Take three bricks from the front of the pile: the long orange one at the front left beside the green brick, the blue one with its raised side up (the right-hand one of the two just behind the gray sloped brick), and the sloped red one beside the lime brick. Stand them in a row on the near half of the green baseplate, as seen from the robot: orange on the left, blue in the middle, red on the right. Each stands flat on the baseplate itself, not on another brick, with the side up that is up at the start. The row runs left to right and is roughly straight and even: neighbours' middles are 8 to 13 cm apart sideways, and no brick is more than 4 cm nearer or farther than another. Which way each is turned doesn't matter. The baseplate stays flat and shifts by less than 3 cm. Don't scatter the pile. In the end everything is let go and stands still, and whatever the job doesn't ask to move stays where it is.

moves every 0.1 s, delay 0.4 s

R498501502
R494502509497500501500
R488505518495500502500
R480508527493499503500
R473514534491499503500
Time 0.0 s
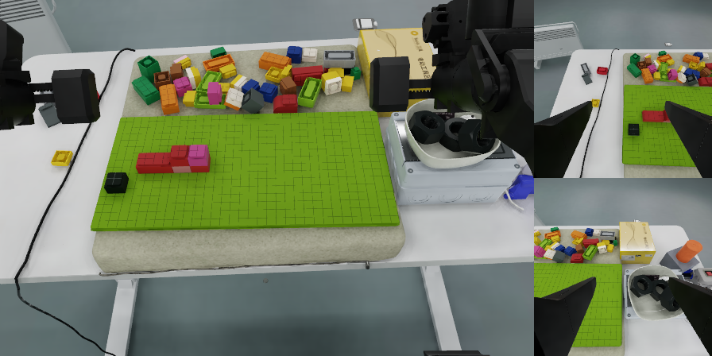C554 R556598361502568574600499497085 L427596358498564577600501502086

R466519538489499503500
R460526539488500502500
R455533538488500501500
R451537535488499500500
R451541530489500500500
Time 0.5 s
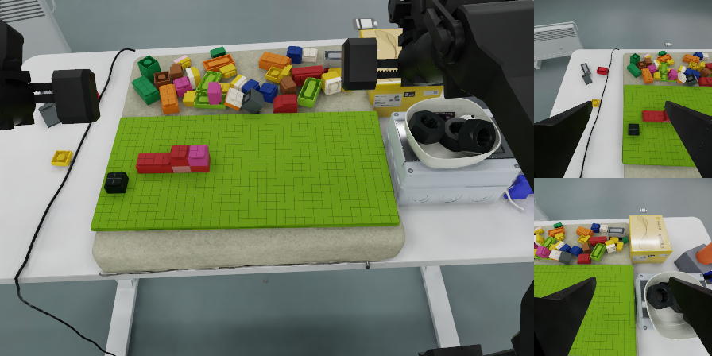C554 R548602371499575567600503499085 L427596358498564577600501502086

R452542524490500499500
R456541518491500498500
R462536512493500498500
R472528507495500498500
R483517504
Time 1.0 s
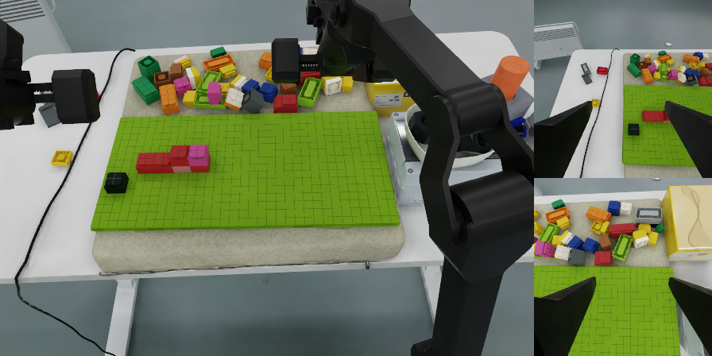C554 R523622389497588547600504499085 L427596358498564577600501502086

R494506502
hold
hold
hold
hold
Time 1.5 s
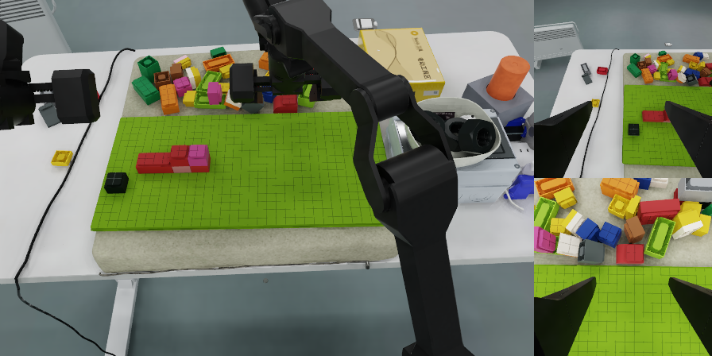C554 R509637393500592538600500499085 L427596358498564577600501502086

R500504504500500500472
R500508506500500500472
R499510507500500500486
R500511507500500500507
R500511507
R500511507
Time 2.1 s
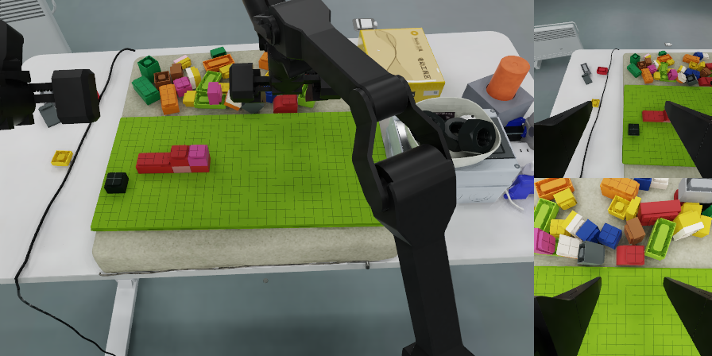C554 R509637394500592539600500498061 L427596358498564577600501502086

R499510506
R500510507
R500509506
R499509506
R499508505
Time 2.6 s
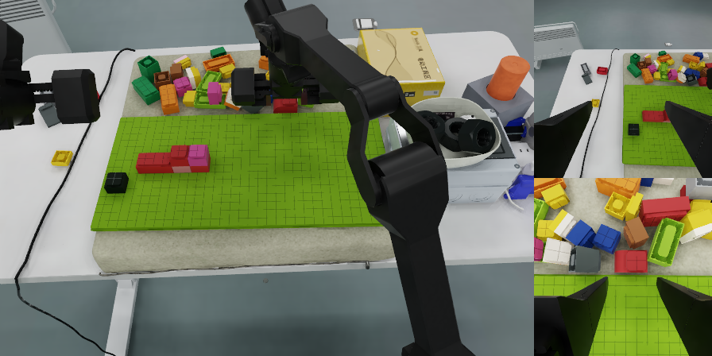C554 R509643398501592539600500498056 L427596358498564577600501502086

R500508506
R500509505
R499508505
R499505503
hold
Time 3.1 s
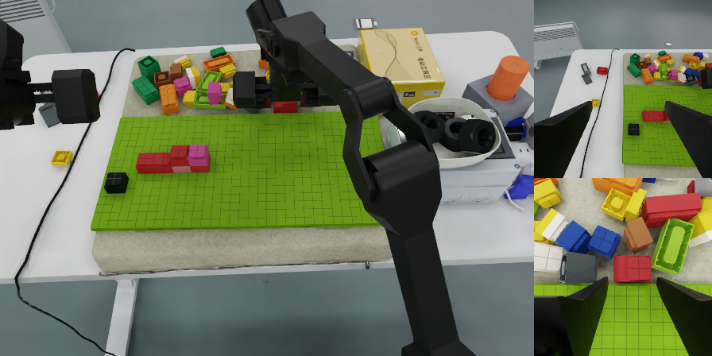C554 R509647401500592539600500498056 L427596358498564577600501502086

R500500500500500500480
R500500499500500500480
R499501500500500500490
R499501500500500500493
R500500500500500500493
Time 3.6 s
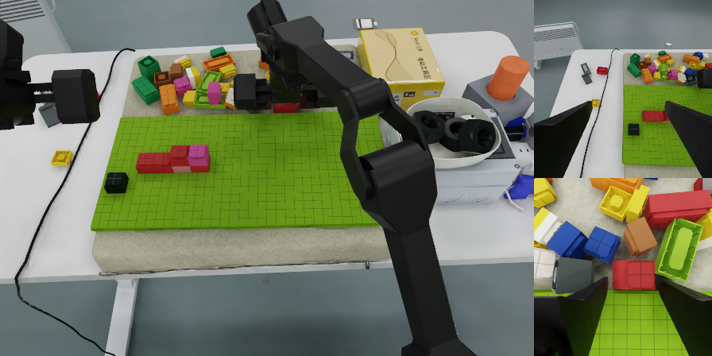C554 R509650402500592539600500498052 L427596358498564577600501502086

R500500499499500500493
R501495499
R501489499
R500489499
R501489497
R501487495
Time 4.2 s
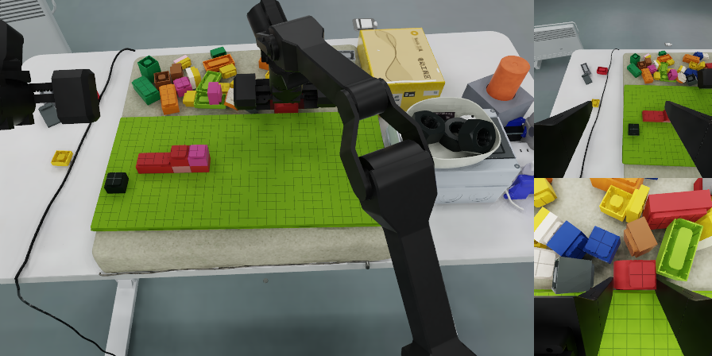C554 R509649402501592538600500498044 L427596358498564577600501502086

R501488496
R501490496
R502491495
R501495496
R500499498
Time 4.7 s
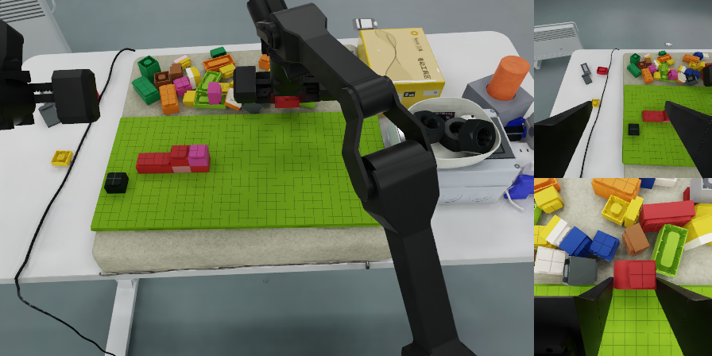C554 R509644401501592538600500498044 L427596358498564577600501502086

hold
hold
hold
hold
R500499498
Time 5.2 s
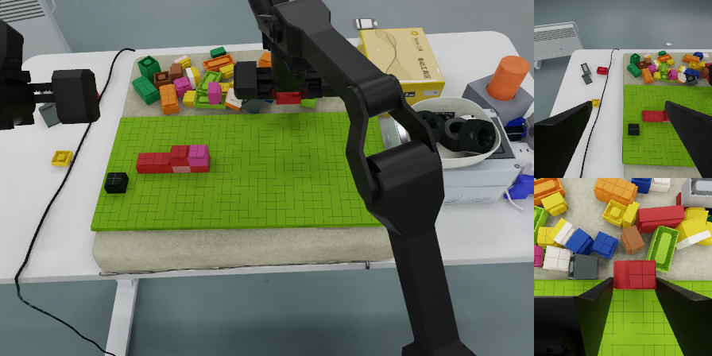C554 R510641400501592538600500498044 L427596358498564577600501502086

R499498492
R498495484
R498493476
R499492469
R500492463
R502494457
R504497454
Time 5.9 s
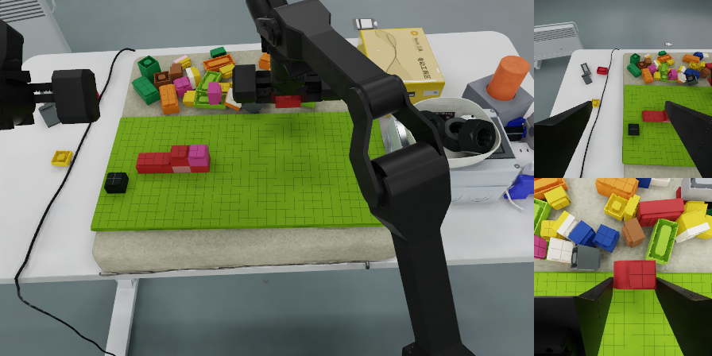C554 R510640395500593538600500498044 L427596358498564577600501502086

R506499451
R508504451
R511507452
R512509456
R511509461
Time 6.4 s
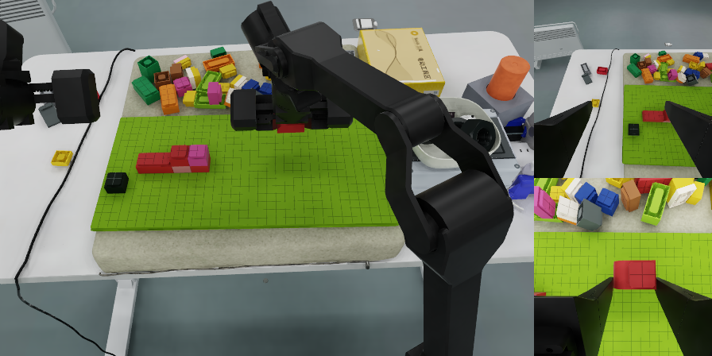C554 R511636375500592538600500498044 L427596358498564577600501502086

R510509468
R508508476
R505505485
R502502494
hold
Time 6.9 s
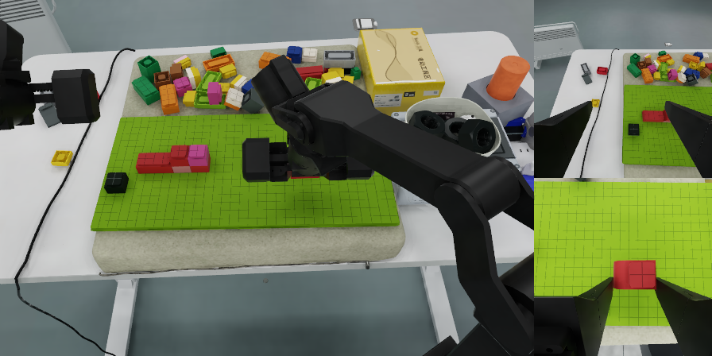C554 R516639353500592539600500498044 L427596358498564577600501502086

hold
hold
hold
R500505500
R500509500
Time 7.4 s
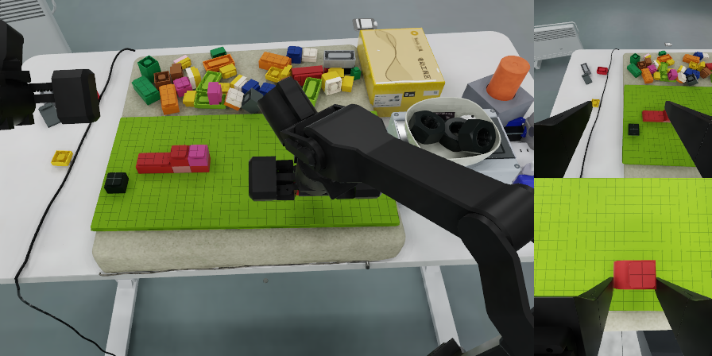C554 R518641348500592539600500498044 L427596358498564577600501502086

R500512500
R499512500
R499511501
R500511500
R500507500
R500504500
R500502500
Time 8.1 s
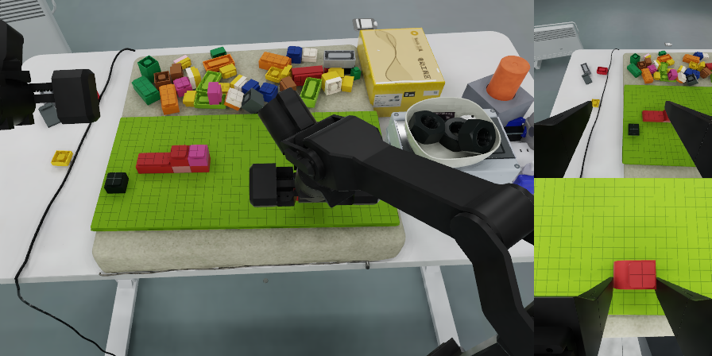C554 R517645348500592539600501498044 L427596358498564577600501502086

R500502500499500500521
R500501500499500500521
R500500500500500500516
hold
hold
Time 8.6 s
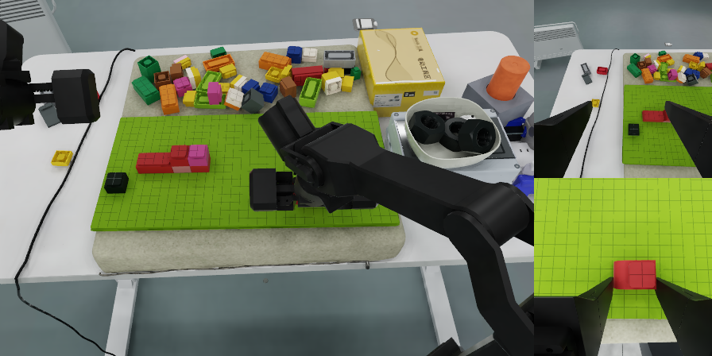C554 R517648348500592539600501498046 L427596358498564577600501502086

hold
hold
hold
R500494500
R500488500
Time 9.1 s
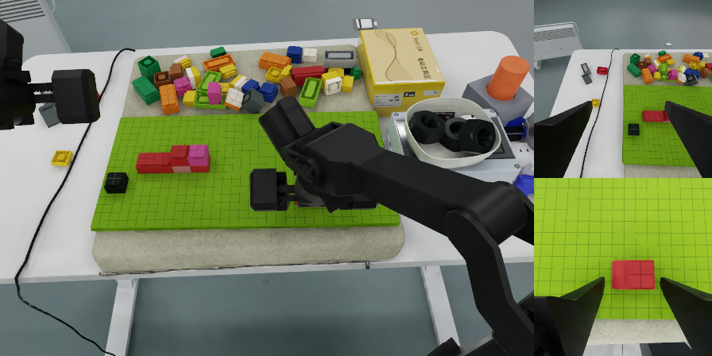C554 R518648348500592539600500498064 L427596358498564577600501502086

R499484501
R500487500
R500487500
R500486500
R500490500
R500496501
hold
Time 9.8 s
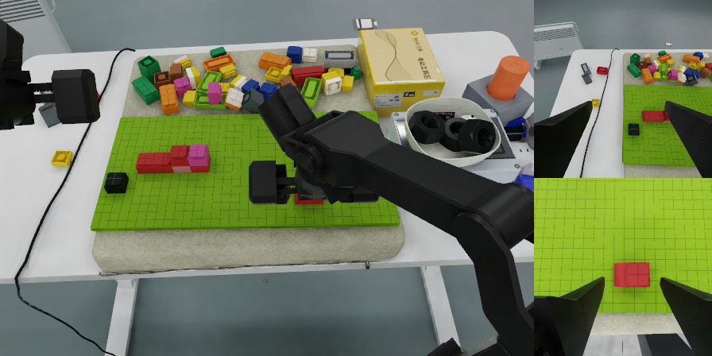C554 R518643348500592539600501498064 L427596358498564577600501502086

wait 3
R506492501
R523473501
R542453497499500500500
R552442490
R550446483
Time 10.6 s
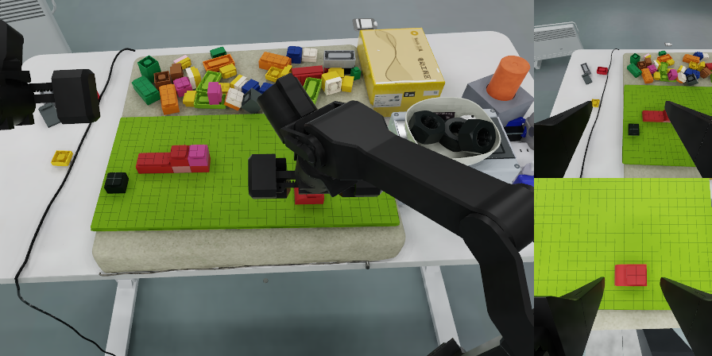C554 R518639348500592539600501498064 L427596358498564577600501502086

R533463484501500499500
R514485492
R502497498
hold
hold
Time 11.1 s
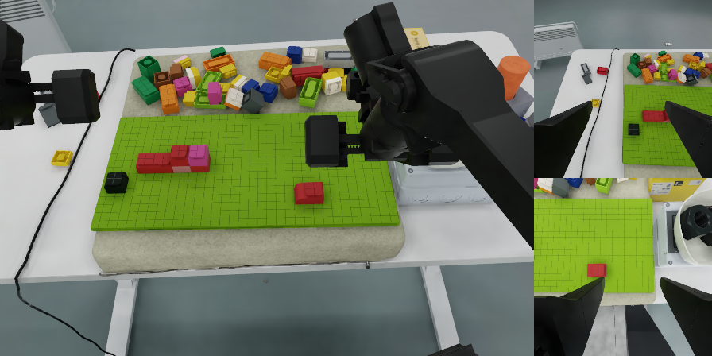C554 R538617344500592538600501497064 L427596358498564577600501502086

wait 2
L501500502
L502501509498499499500
L505503518495498498500
L508505527493497497500
L510510534492497496500
L514515540491496496500
L517521544490495497500
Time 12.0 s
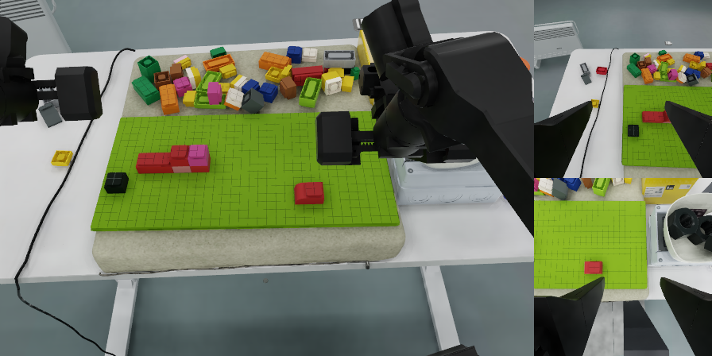C554 R540614343501592539600500497064 L427597361498565576600501502086

L521527546489495497500
L522532546489495498500
L524538543489495499500
L525542538490495499500
L524543532491495500500
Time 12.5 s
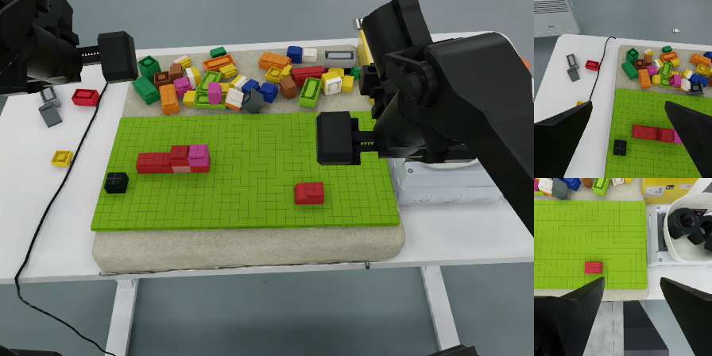C554 R540614343501592539600500497064 L434605379497577564600496509086

L522540526493495500500
L519535520494496501500
L514527514495497501500
L507516508497498500500
L503505503
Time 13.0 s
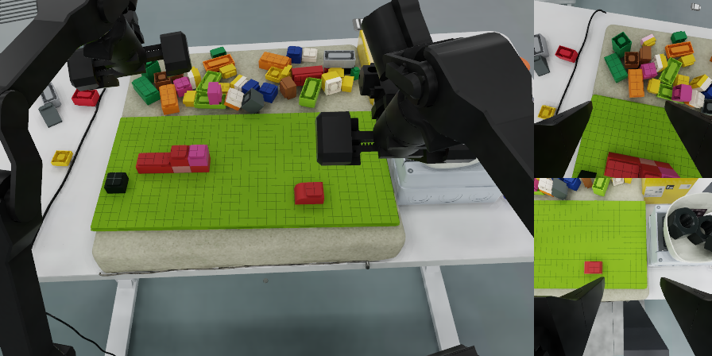C554 R540614343501592539600500497064 L446626398493587549598498518086

hold
hold
hold
hold
L499504502501500500460
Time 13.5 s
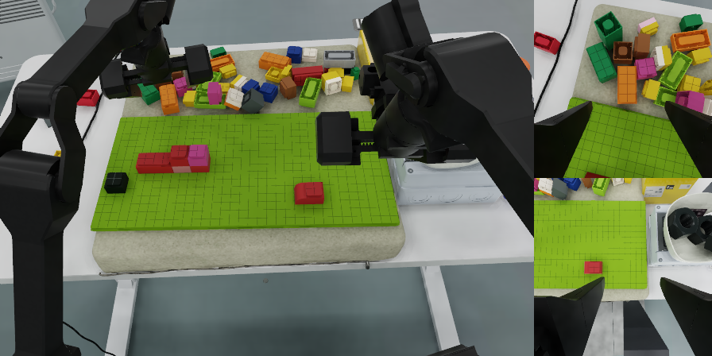C554 R540614343501592539600500497064 L450636403490590543598501522086

L500510505500500500460
L499512507500500500471
L499511507500500500492
L498511507500500500509
L499512507
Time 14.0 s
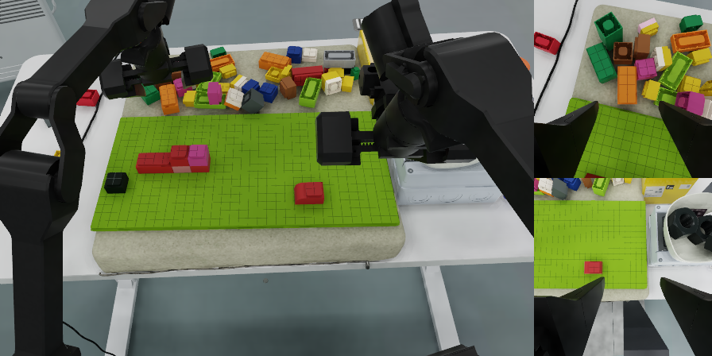C554 R540614343501592539600500497064 L450636403490590543598500522071

L499511507
L499509507
L498507506
L499508506
L499508506
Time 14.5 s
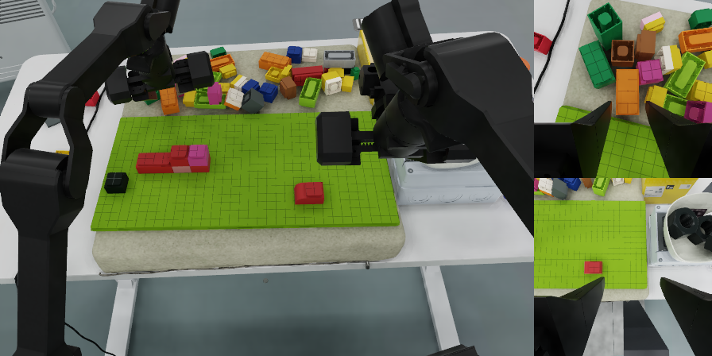C554 R540614343501592539600500497064 L450643407490590543597500523039

L499509506
L499504504
L499501502
L500499500501500500481
L500500500501500500481
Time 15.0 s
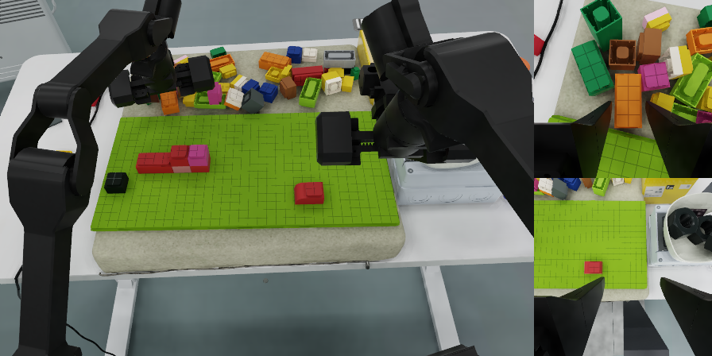C554 R540614343501592539600500497064 L449647409490590543597500523039

L500501500500500500491
L499500501500500500494
L500499500500500500494
L500500500500500500494
L500494499500500500504
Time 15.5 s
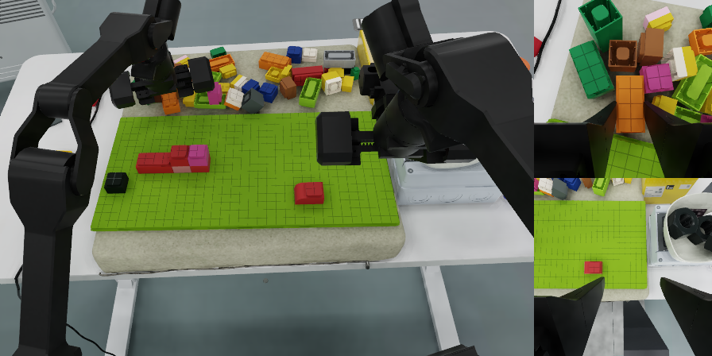C554 R540614343501592539600500497064 L449648410490589543597500523027

L499488498
L500485498
L499485496
L499486494
L499487493
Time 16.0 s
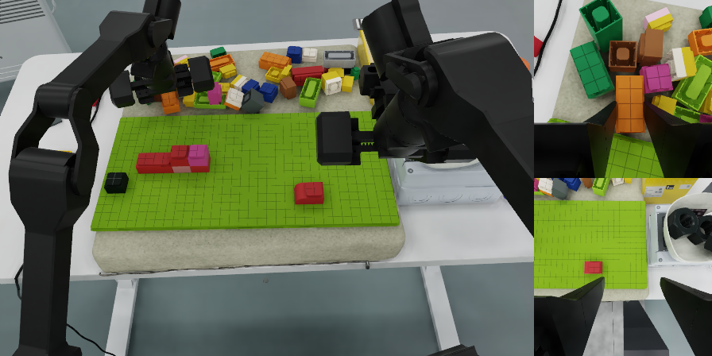C554 R540614343501592539600500497064 L449647410490590543597500523027

L499488494
L499488493
L499488492
L499491494
L500497498
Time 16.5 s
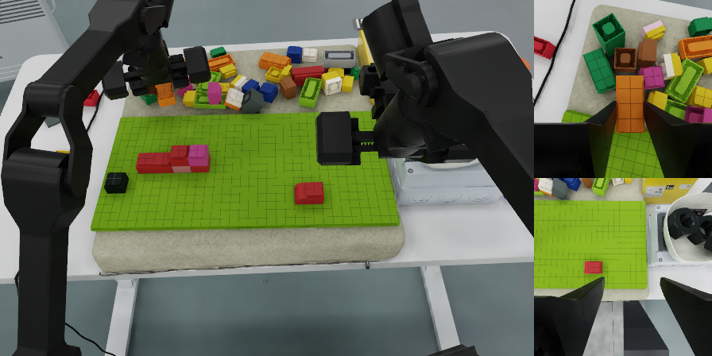C554 R540614343501592539600500497064 L448640408490590543597500523027

hold
hold
hold
hold
L501499498
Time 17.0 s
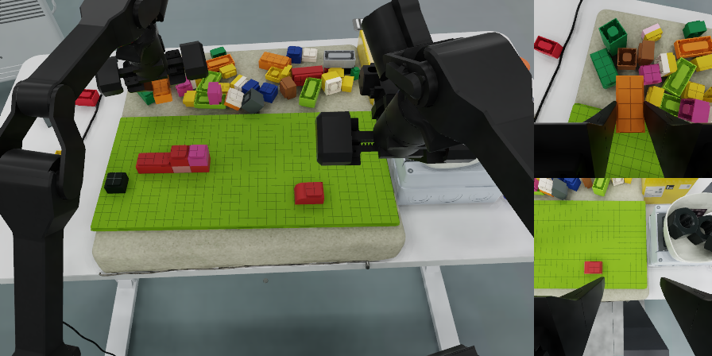C554 R540614343501592539600500497064 L448636405490590543597500522027

L505496492500502500500
L510493483
L515491475500504500500
L517491467500505500500
L518492461500505500500
L518493455499505500500
L516495450499506500500
L513498447500507500500
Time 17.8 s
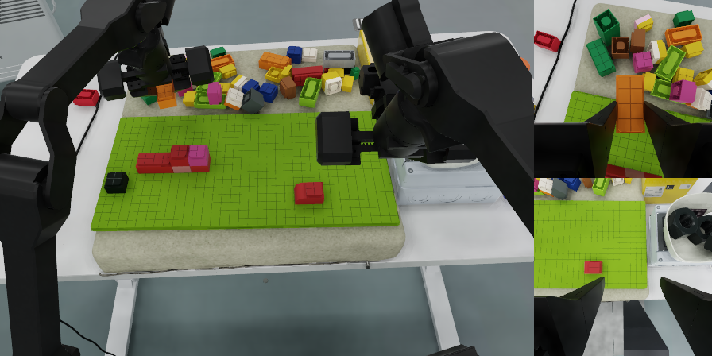C554 R540614343501592539600500497064 L452633398492590544598500519027

L510503446500507500500
L507506447500506500500
L504508451500505500500
L501510457500504500500
L499510464500504500500
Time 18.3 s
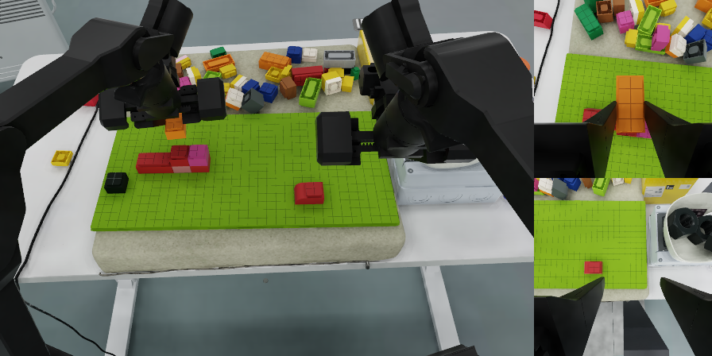C554 R540614343501592539600500497064 L460630374496590544600500508027

L499509473500503500500
L500506484
L500503494
hold
hold
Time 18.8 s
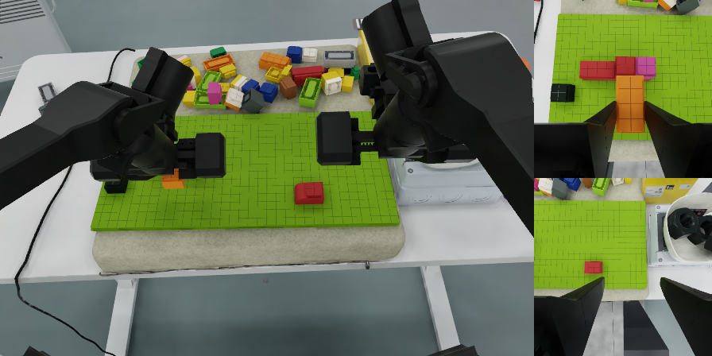C554 R540614343501592539600500497064 L461633352500590544600500499027

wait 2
L500505500
L500509500
L500512500
L499513500
L500513501
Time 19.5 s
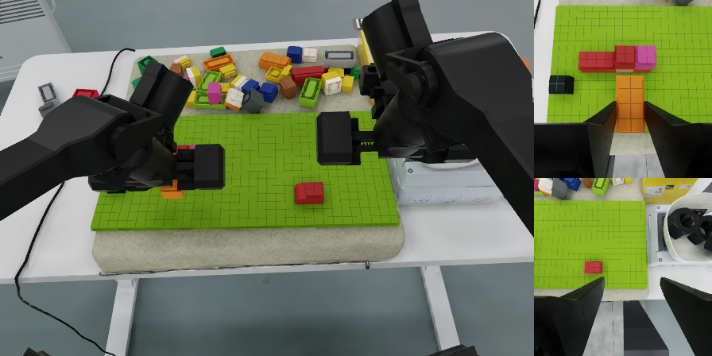C554 R540614343501592539600500497064 L462634349500589545600500499027

L500513500
L500512500
L500513500
L500513501
L499512501
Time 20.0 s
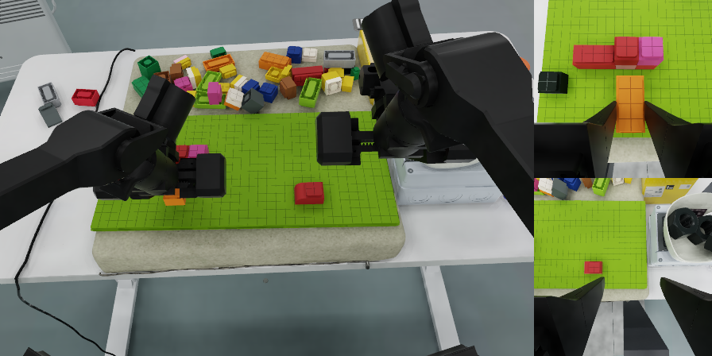C554 R540614343501592539600500497064 L461640349500589545600500499027

L500508500
L500505500
L500502500500500500522
L500501500500500500522
L500500500500500500515
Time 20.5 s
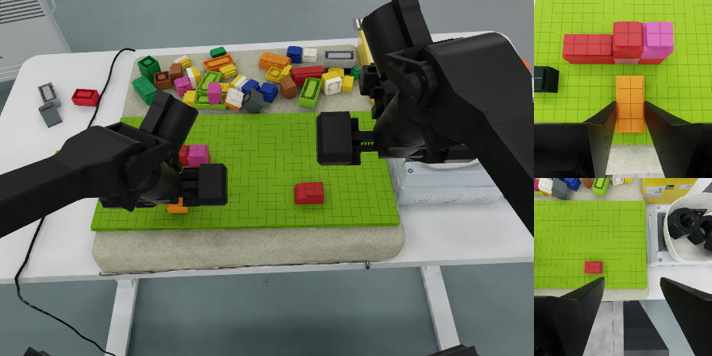C554 R540614343501592539600500497064 L461645349500589545600500499027

hold
hold
hold
hold
hold
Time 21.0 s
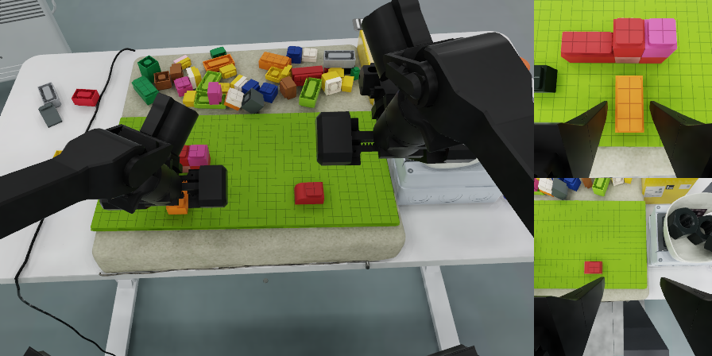C554 R540614343501592539600500497064 L461646349500589545600500499049

L500494500
L500488500
L500485500
L500485499
L500485499
L500484500
L500490500
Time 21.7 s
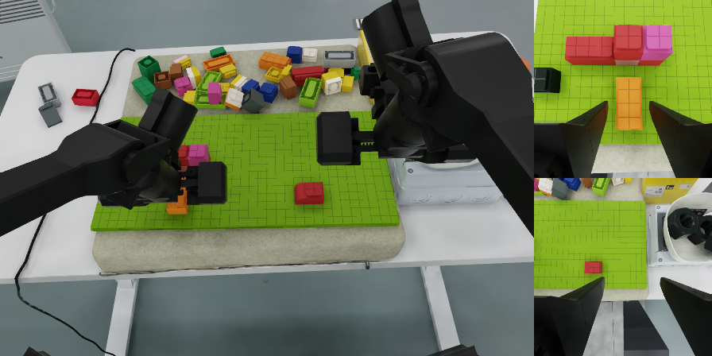C554 R540614343501592539600500497064 L461643349500589545600500499048

L500492500
L500491500
L500493500
L500497500
L500500500
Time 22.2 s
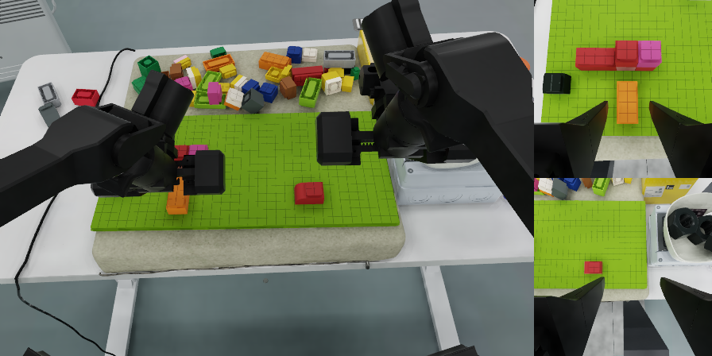C554 R540614343501592539600500497064 L461637349500589545600500499048

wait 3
L502499503
L508496513501503499500
L516492526503505498500
L523489538505507498500
L530488548506509498500
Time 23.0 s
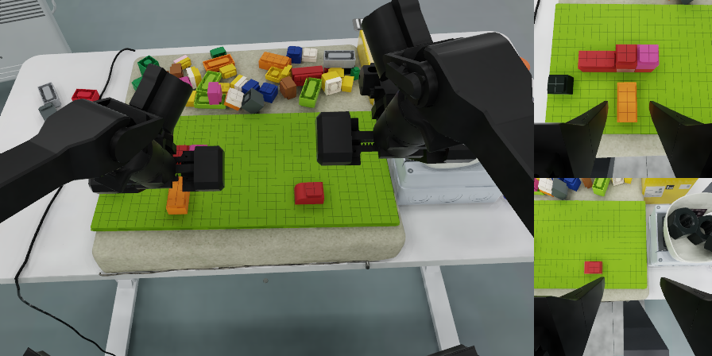C554 R540614343501592539600500497064 L461635349500589545600500499048

L534488555507510498500
L537490560508511498500
L538493562509512498500
L537497561510512498500
L535500557510511498500
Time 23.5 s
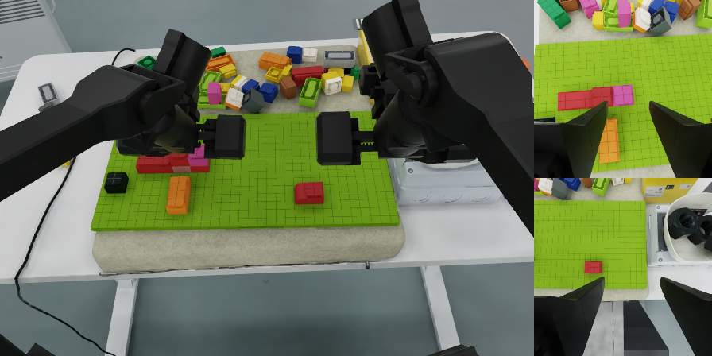C554 R540614343501592539600500497064 L472631366508586550599498488048

L531503551509511499500
L526506544508510499500
L521506536507508500500
L516505527506505500500
L510502516504503500500
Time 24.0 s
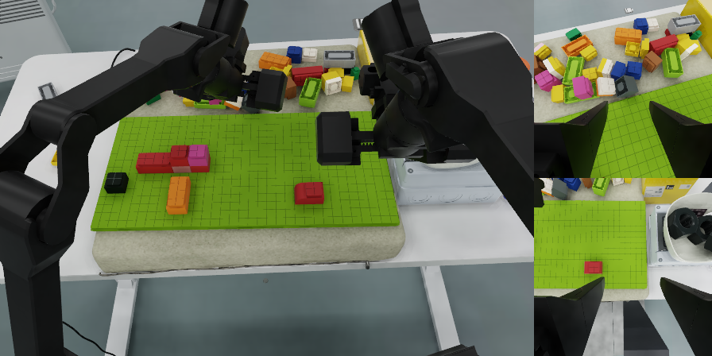C554 R540614343501592539600500497064 L490631396522578559595498468048

L504501506
hold
hold
hold
hold
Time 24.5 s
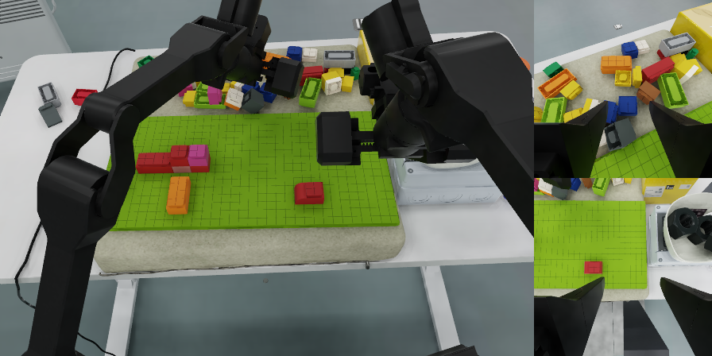C554 R540614343501592539600500497064 L497635410528572564591501459048

hold
L502502503500500500470
L503507506500500500470
L504508507500500500483
L504510507500500500505
L503508507
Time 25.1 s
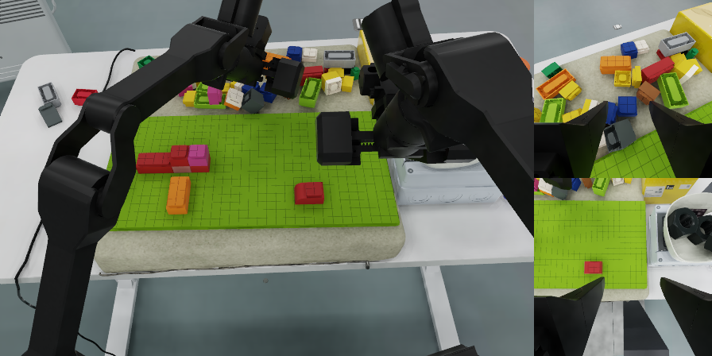C554 R540614343501592539600500497064 L498635410529572564591501459042

L503508506
L503508505
L503508505
L502509504
L501508504
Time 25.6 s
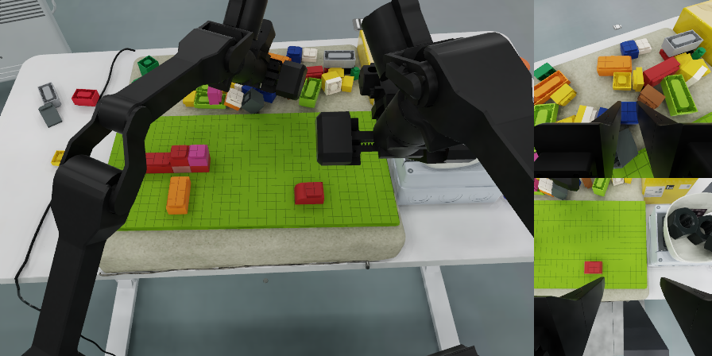C554 R540614343501592539600500497064 L499639413529571564591501459017

L502504501500500500513
L501501501500500500513
L500500500500500500506
hold
hold
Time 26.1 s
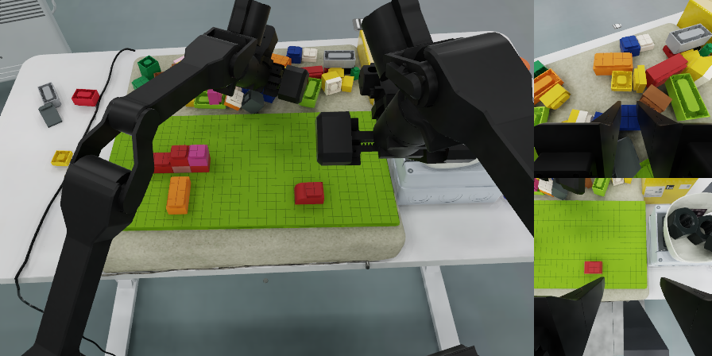C554 R540614343501592539600500497064 L500643415529571564591501458017

hold
hold
L500503501
L500506501
L500504501
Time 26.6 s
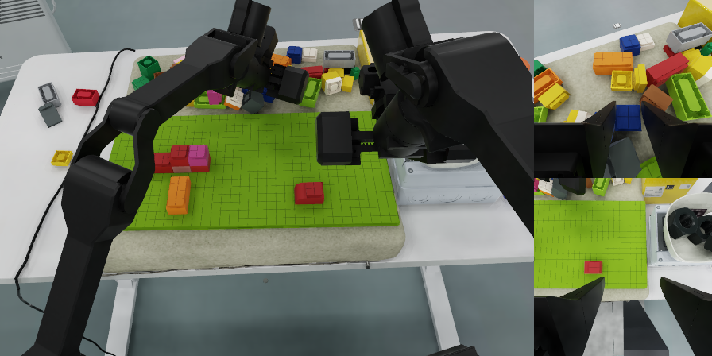C554 R540614343501592539600500497064 L500644415529572564591501458029

L501504500
L501502500499500500489
L500501500500500500489
L499500500500500500495
hold
hold
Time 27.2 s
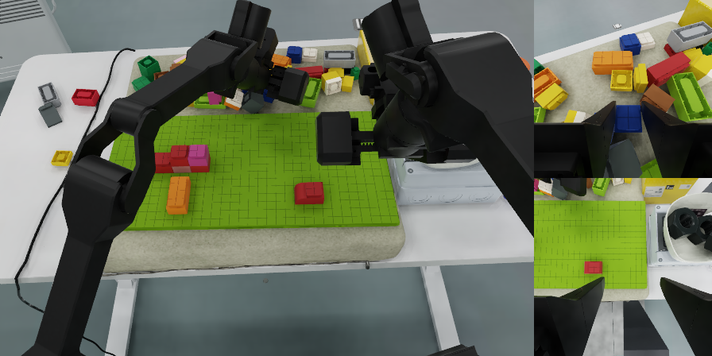C554 R540614343501592539600500497064 L500645415529571564591501458026

hold
L500495499500500500507
L499488498
L499487498
L499487497
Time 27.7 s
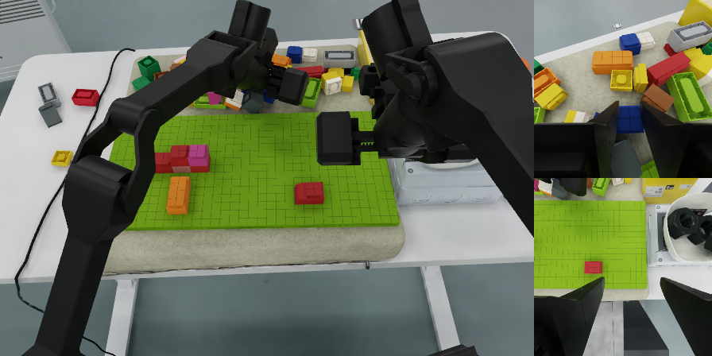C554 R540614343501592539600500497064 L500645415529571564591501458022

L498487496
L498486495
L498491496
L498492495
L497490493
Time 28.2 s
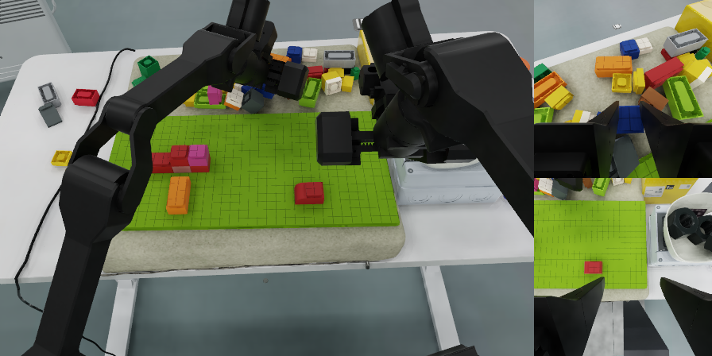C554 R540614343501592539600500497064 L500641415529572564591501458022

L496487492
L497488493
L497491493
L497491492
L498494495
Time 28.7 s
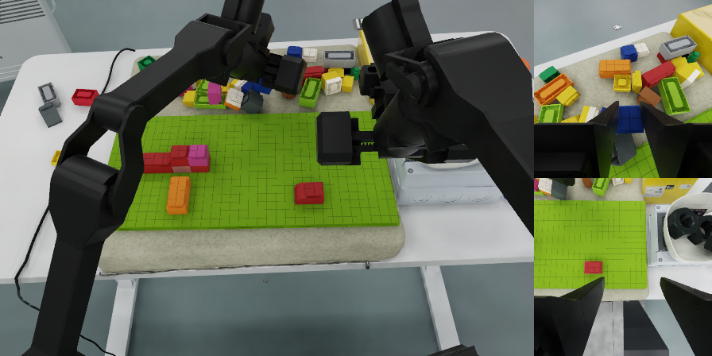C554 R540614343501592539600500497064 L499635412529571564591501458022

L499497499
hold
hold
hold
L501499498
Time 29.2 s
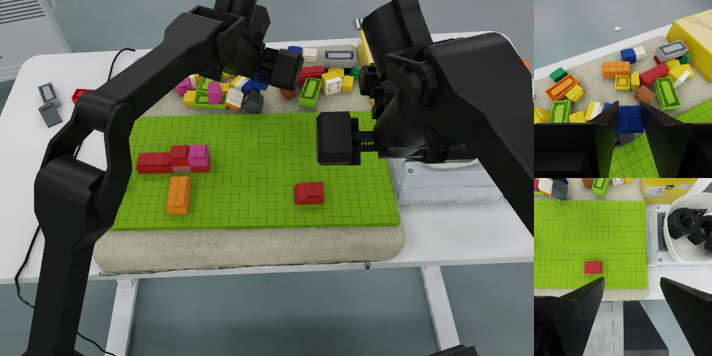C554 R540614343501592539600500497064 L497630409529571564591501458022

L502499493
L502499485499498500500
L505498478
L505497472499497500500
L504498466499497500500
L501500460499496500500
L499501456499496500500
L497504454499496500500
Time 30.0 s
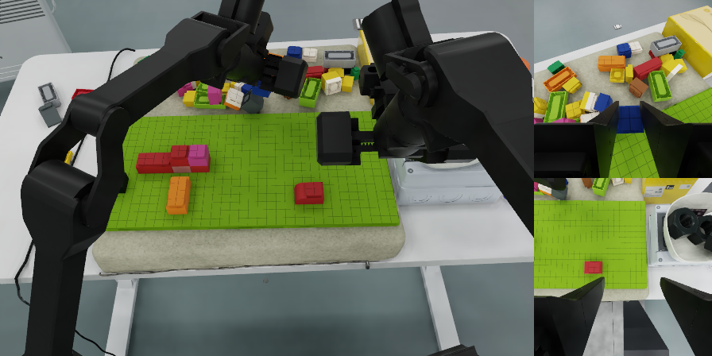C554 R540614343501592539600500497064 L499629402528572564591501460022

L494505452500496499500
L491509452500496499500
L489510454500496500500
L487511457500497500500
L486511461500497500500
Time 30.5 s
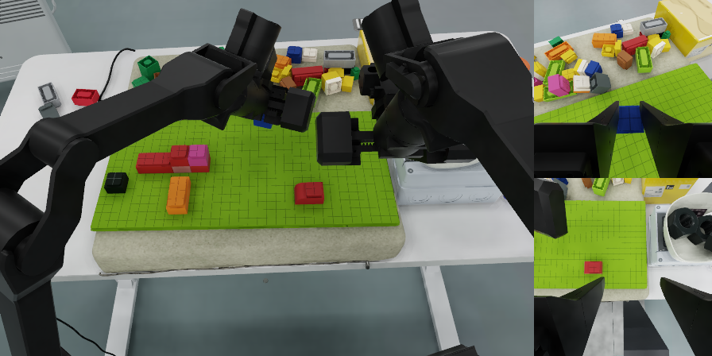C554 R540614343501592539600500497064 L499629381523573564594501465022

L486512466501497499500
L488510473
L490507480
L494504488
L497502495
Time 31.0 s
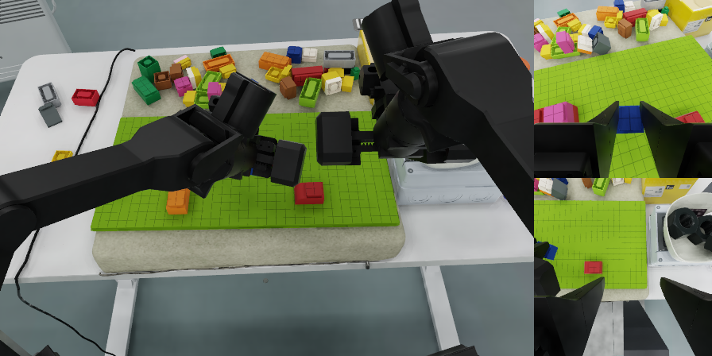C554 R540614343501592539600500497064 L493634360520572566596501471022

hold
hold
hold
hold
L501504500
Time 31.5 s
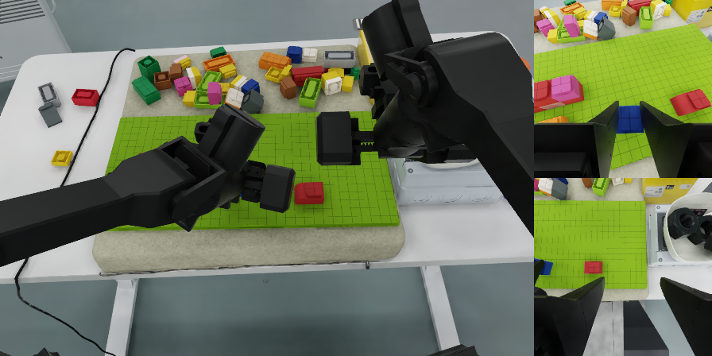C554 R540614343501592539600500497064 L489636353519572567596500472022

L500510501
L500512501
L500512500
L500508500
L500508500
L500508500500499500500
L500508500
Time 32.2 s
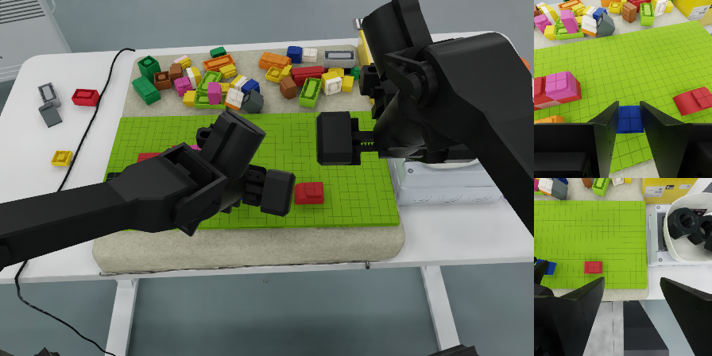C554 R540614343501592539600500497064 L489639353519571567596500472022

L500506500
L500503500
L500502500499500500520
L500501500499500500520
L500501500500500501513
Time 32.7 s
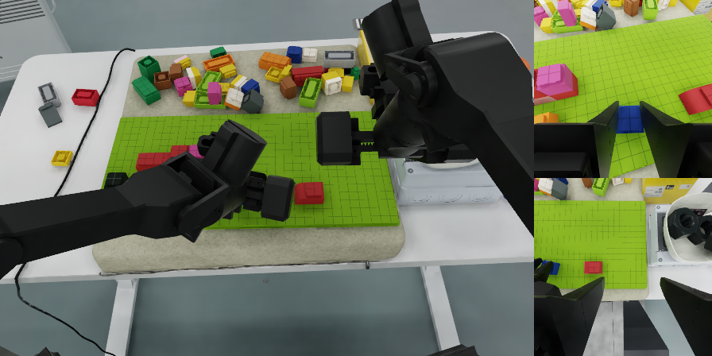C554 R540614343501592539600500497064 L489643353519571568596500473022

hold
hold
hold
hold
L501494499
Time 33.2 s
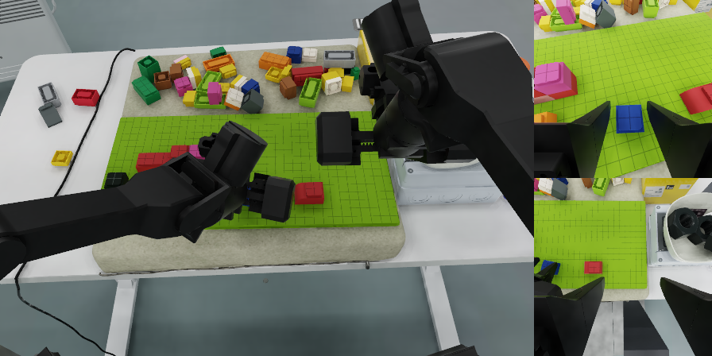C554 R540614343501592539600500497064 L489643353518571567596501473042

L500488500
L500487500
L500489500
L500489500
L500493500
L500497500
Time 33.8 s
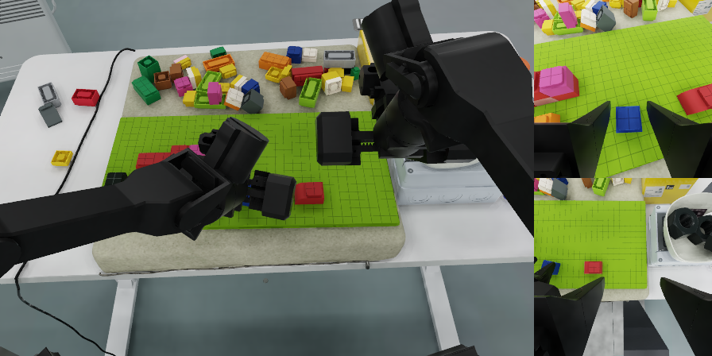C554 R540614343501592539600500497064 L489641353518572567596501473042

hold
hold
L500498499499500500500
L500495496498501500500
L501490492496501500500
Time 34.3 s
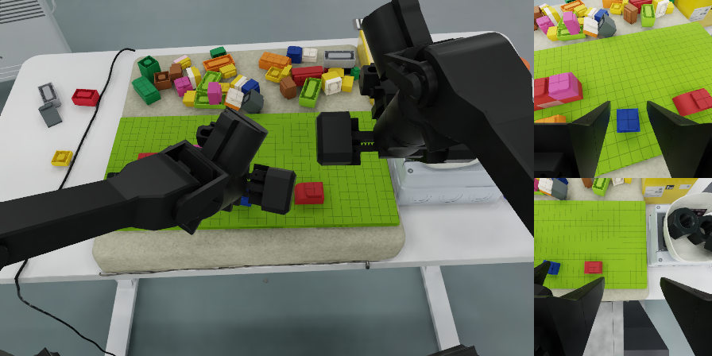C554 R540614343501592539600500497064 L489638353518572567596501473042

L500486487494501501500
L499481483492500502500
L496480479491500502500
L495478477491500502500
L493477476491500502500
L491478477492500502500
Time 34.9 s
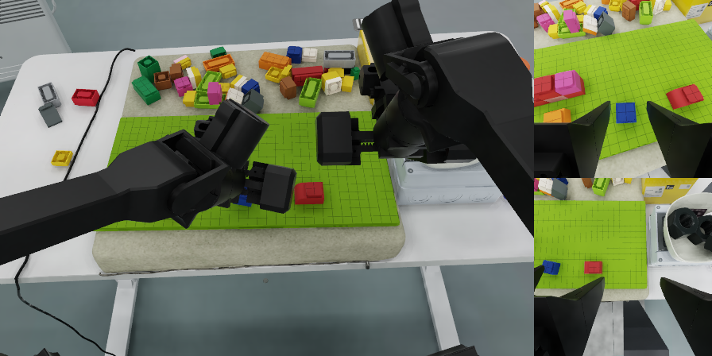C554 R540614343501592539600500497064 L489633349518576563596501472042

L491481479493500502500
L492486483495500502500
L495491489497500501500
L498497496
hold
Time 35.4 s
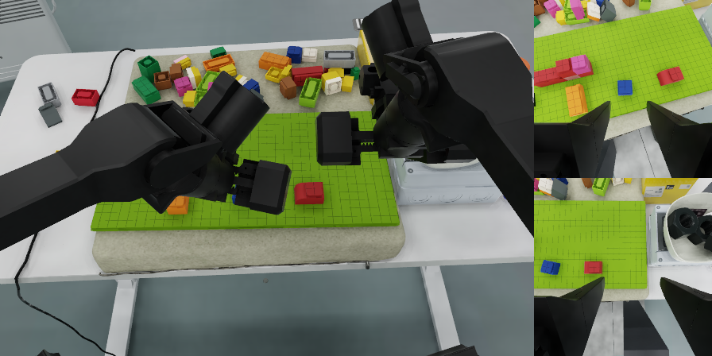C554 R540614343501592539600500497064 L486622338514585551596500473042

hold
hold
hold
hold
hold
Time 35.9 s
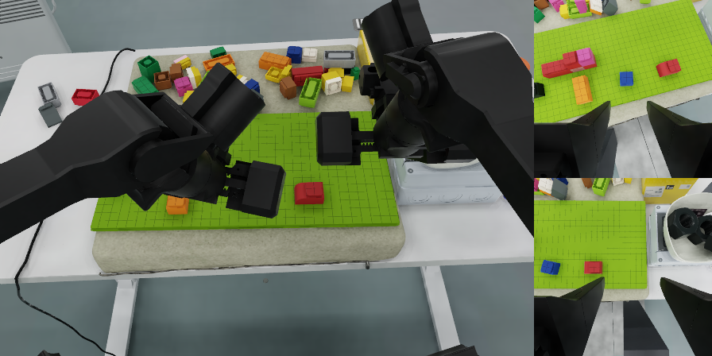C554 R540614343501592539600500497064 L484619334513587548596501473042

hold
hold
hold
hold
hold
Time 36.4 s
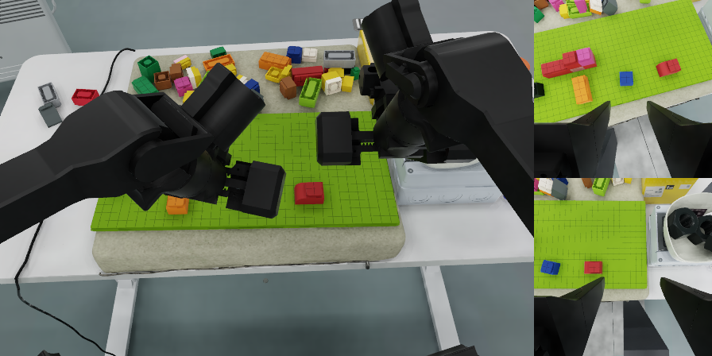C554 R540614343501592539600500497064 L484619334513587548596501473042

hold
hold
hold
hold
hold
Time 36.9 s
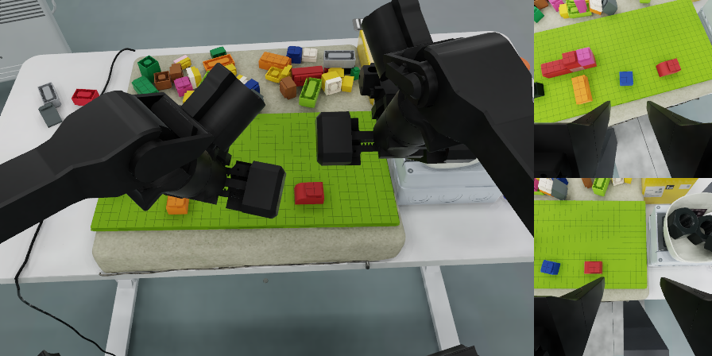C554 R540614343501592539600500497064 L484619334513587548596501473042

done
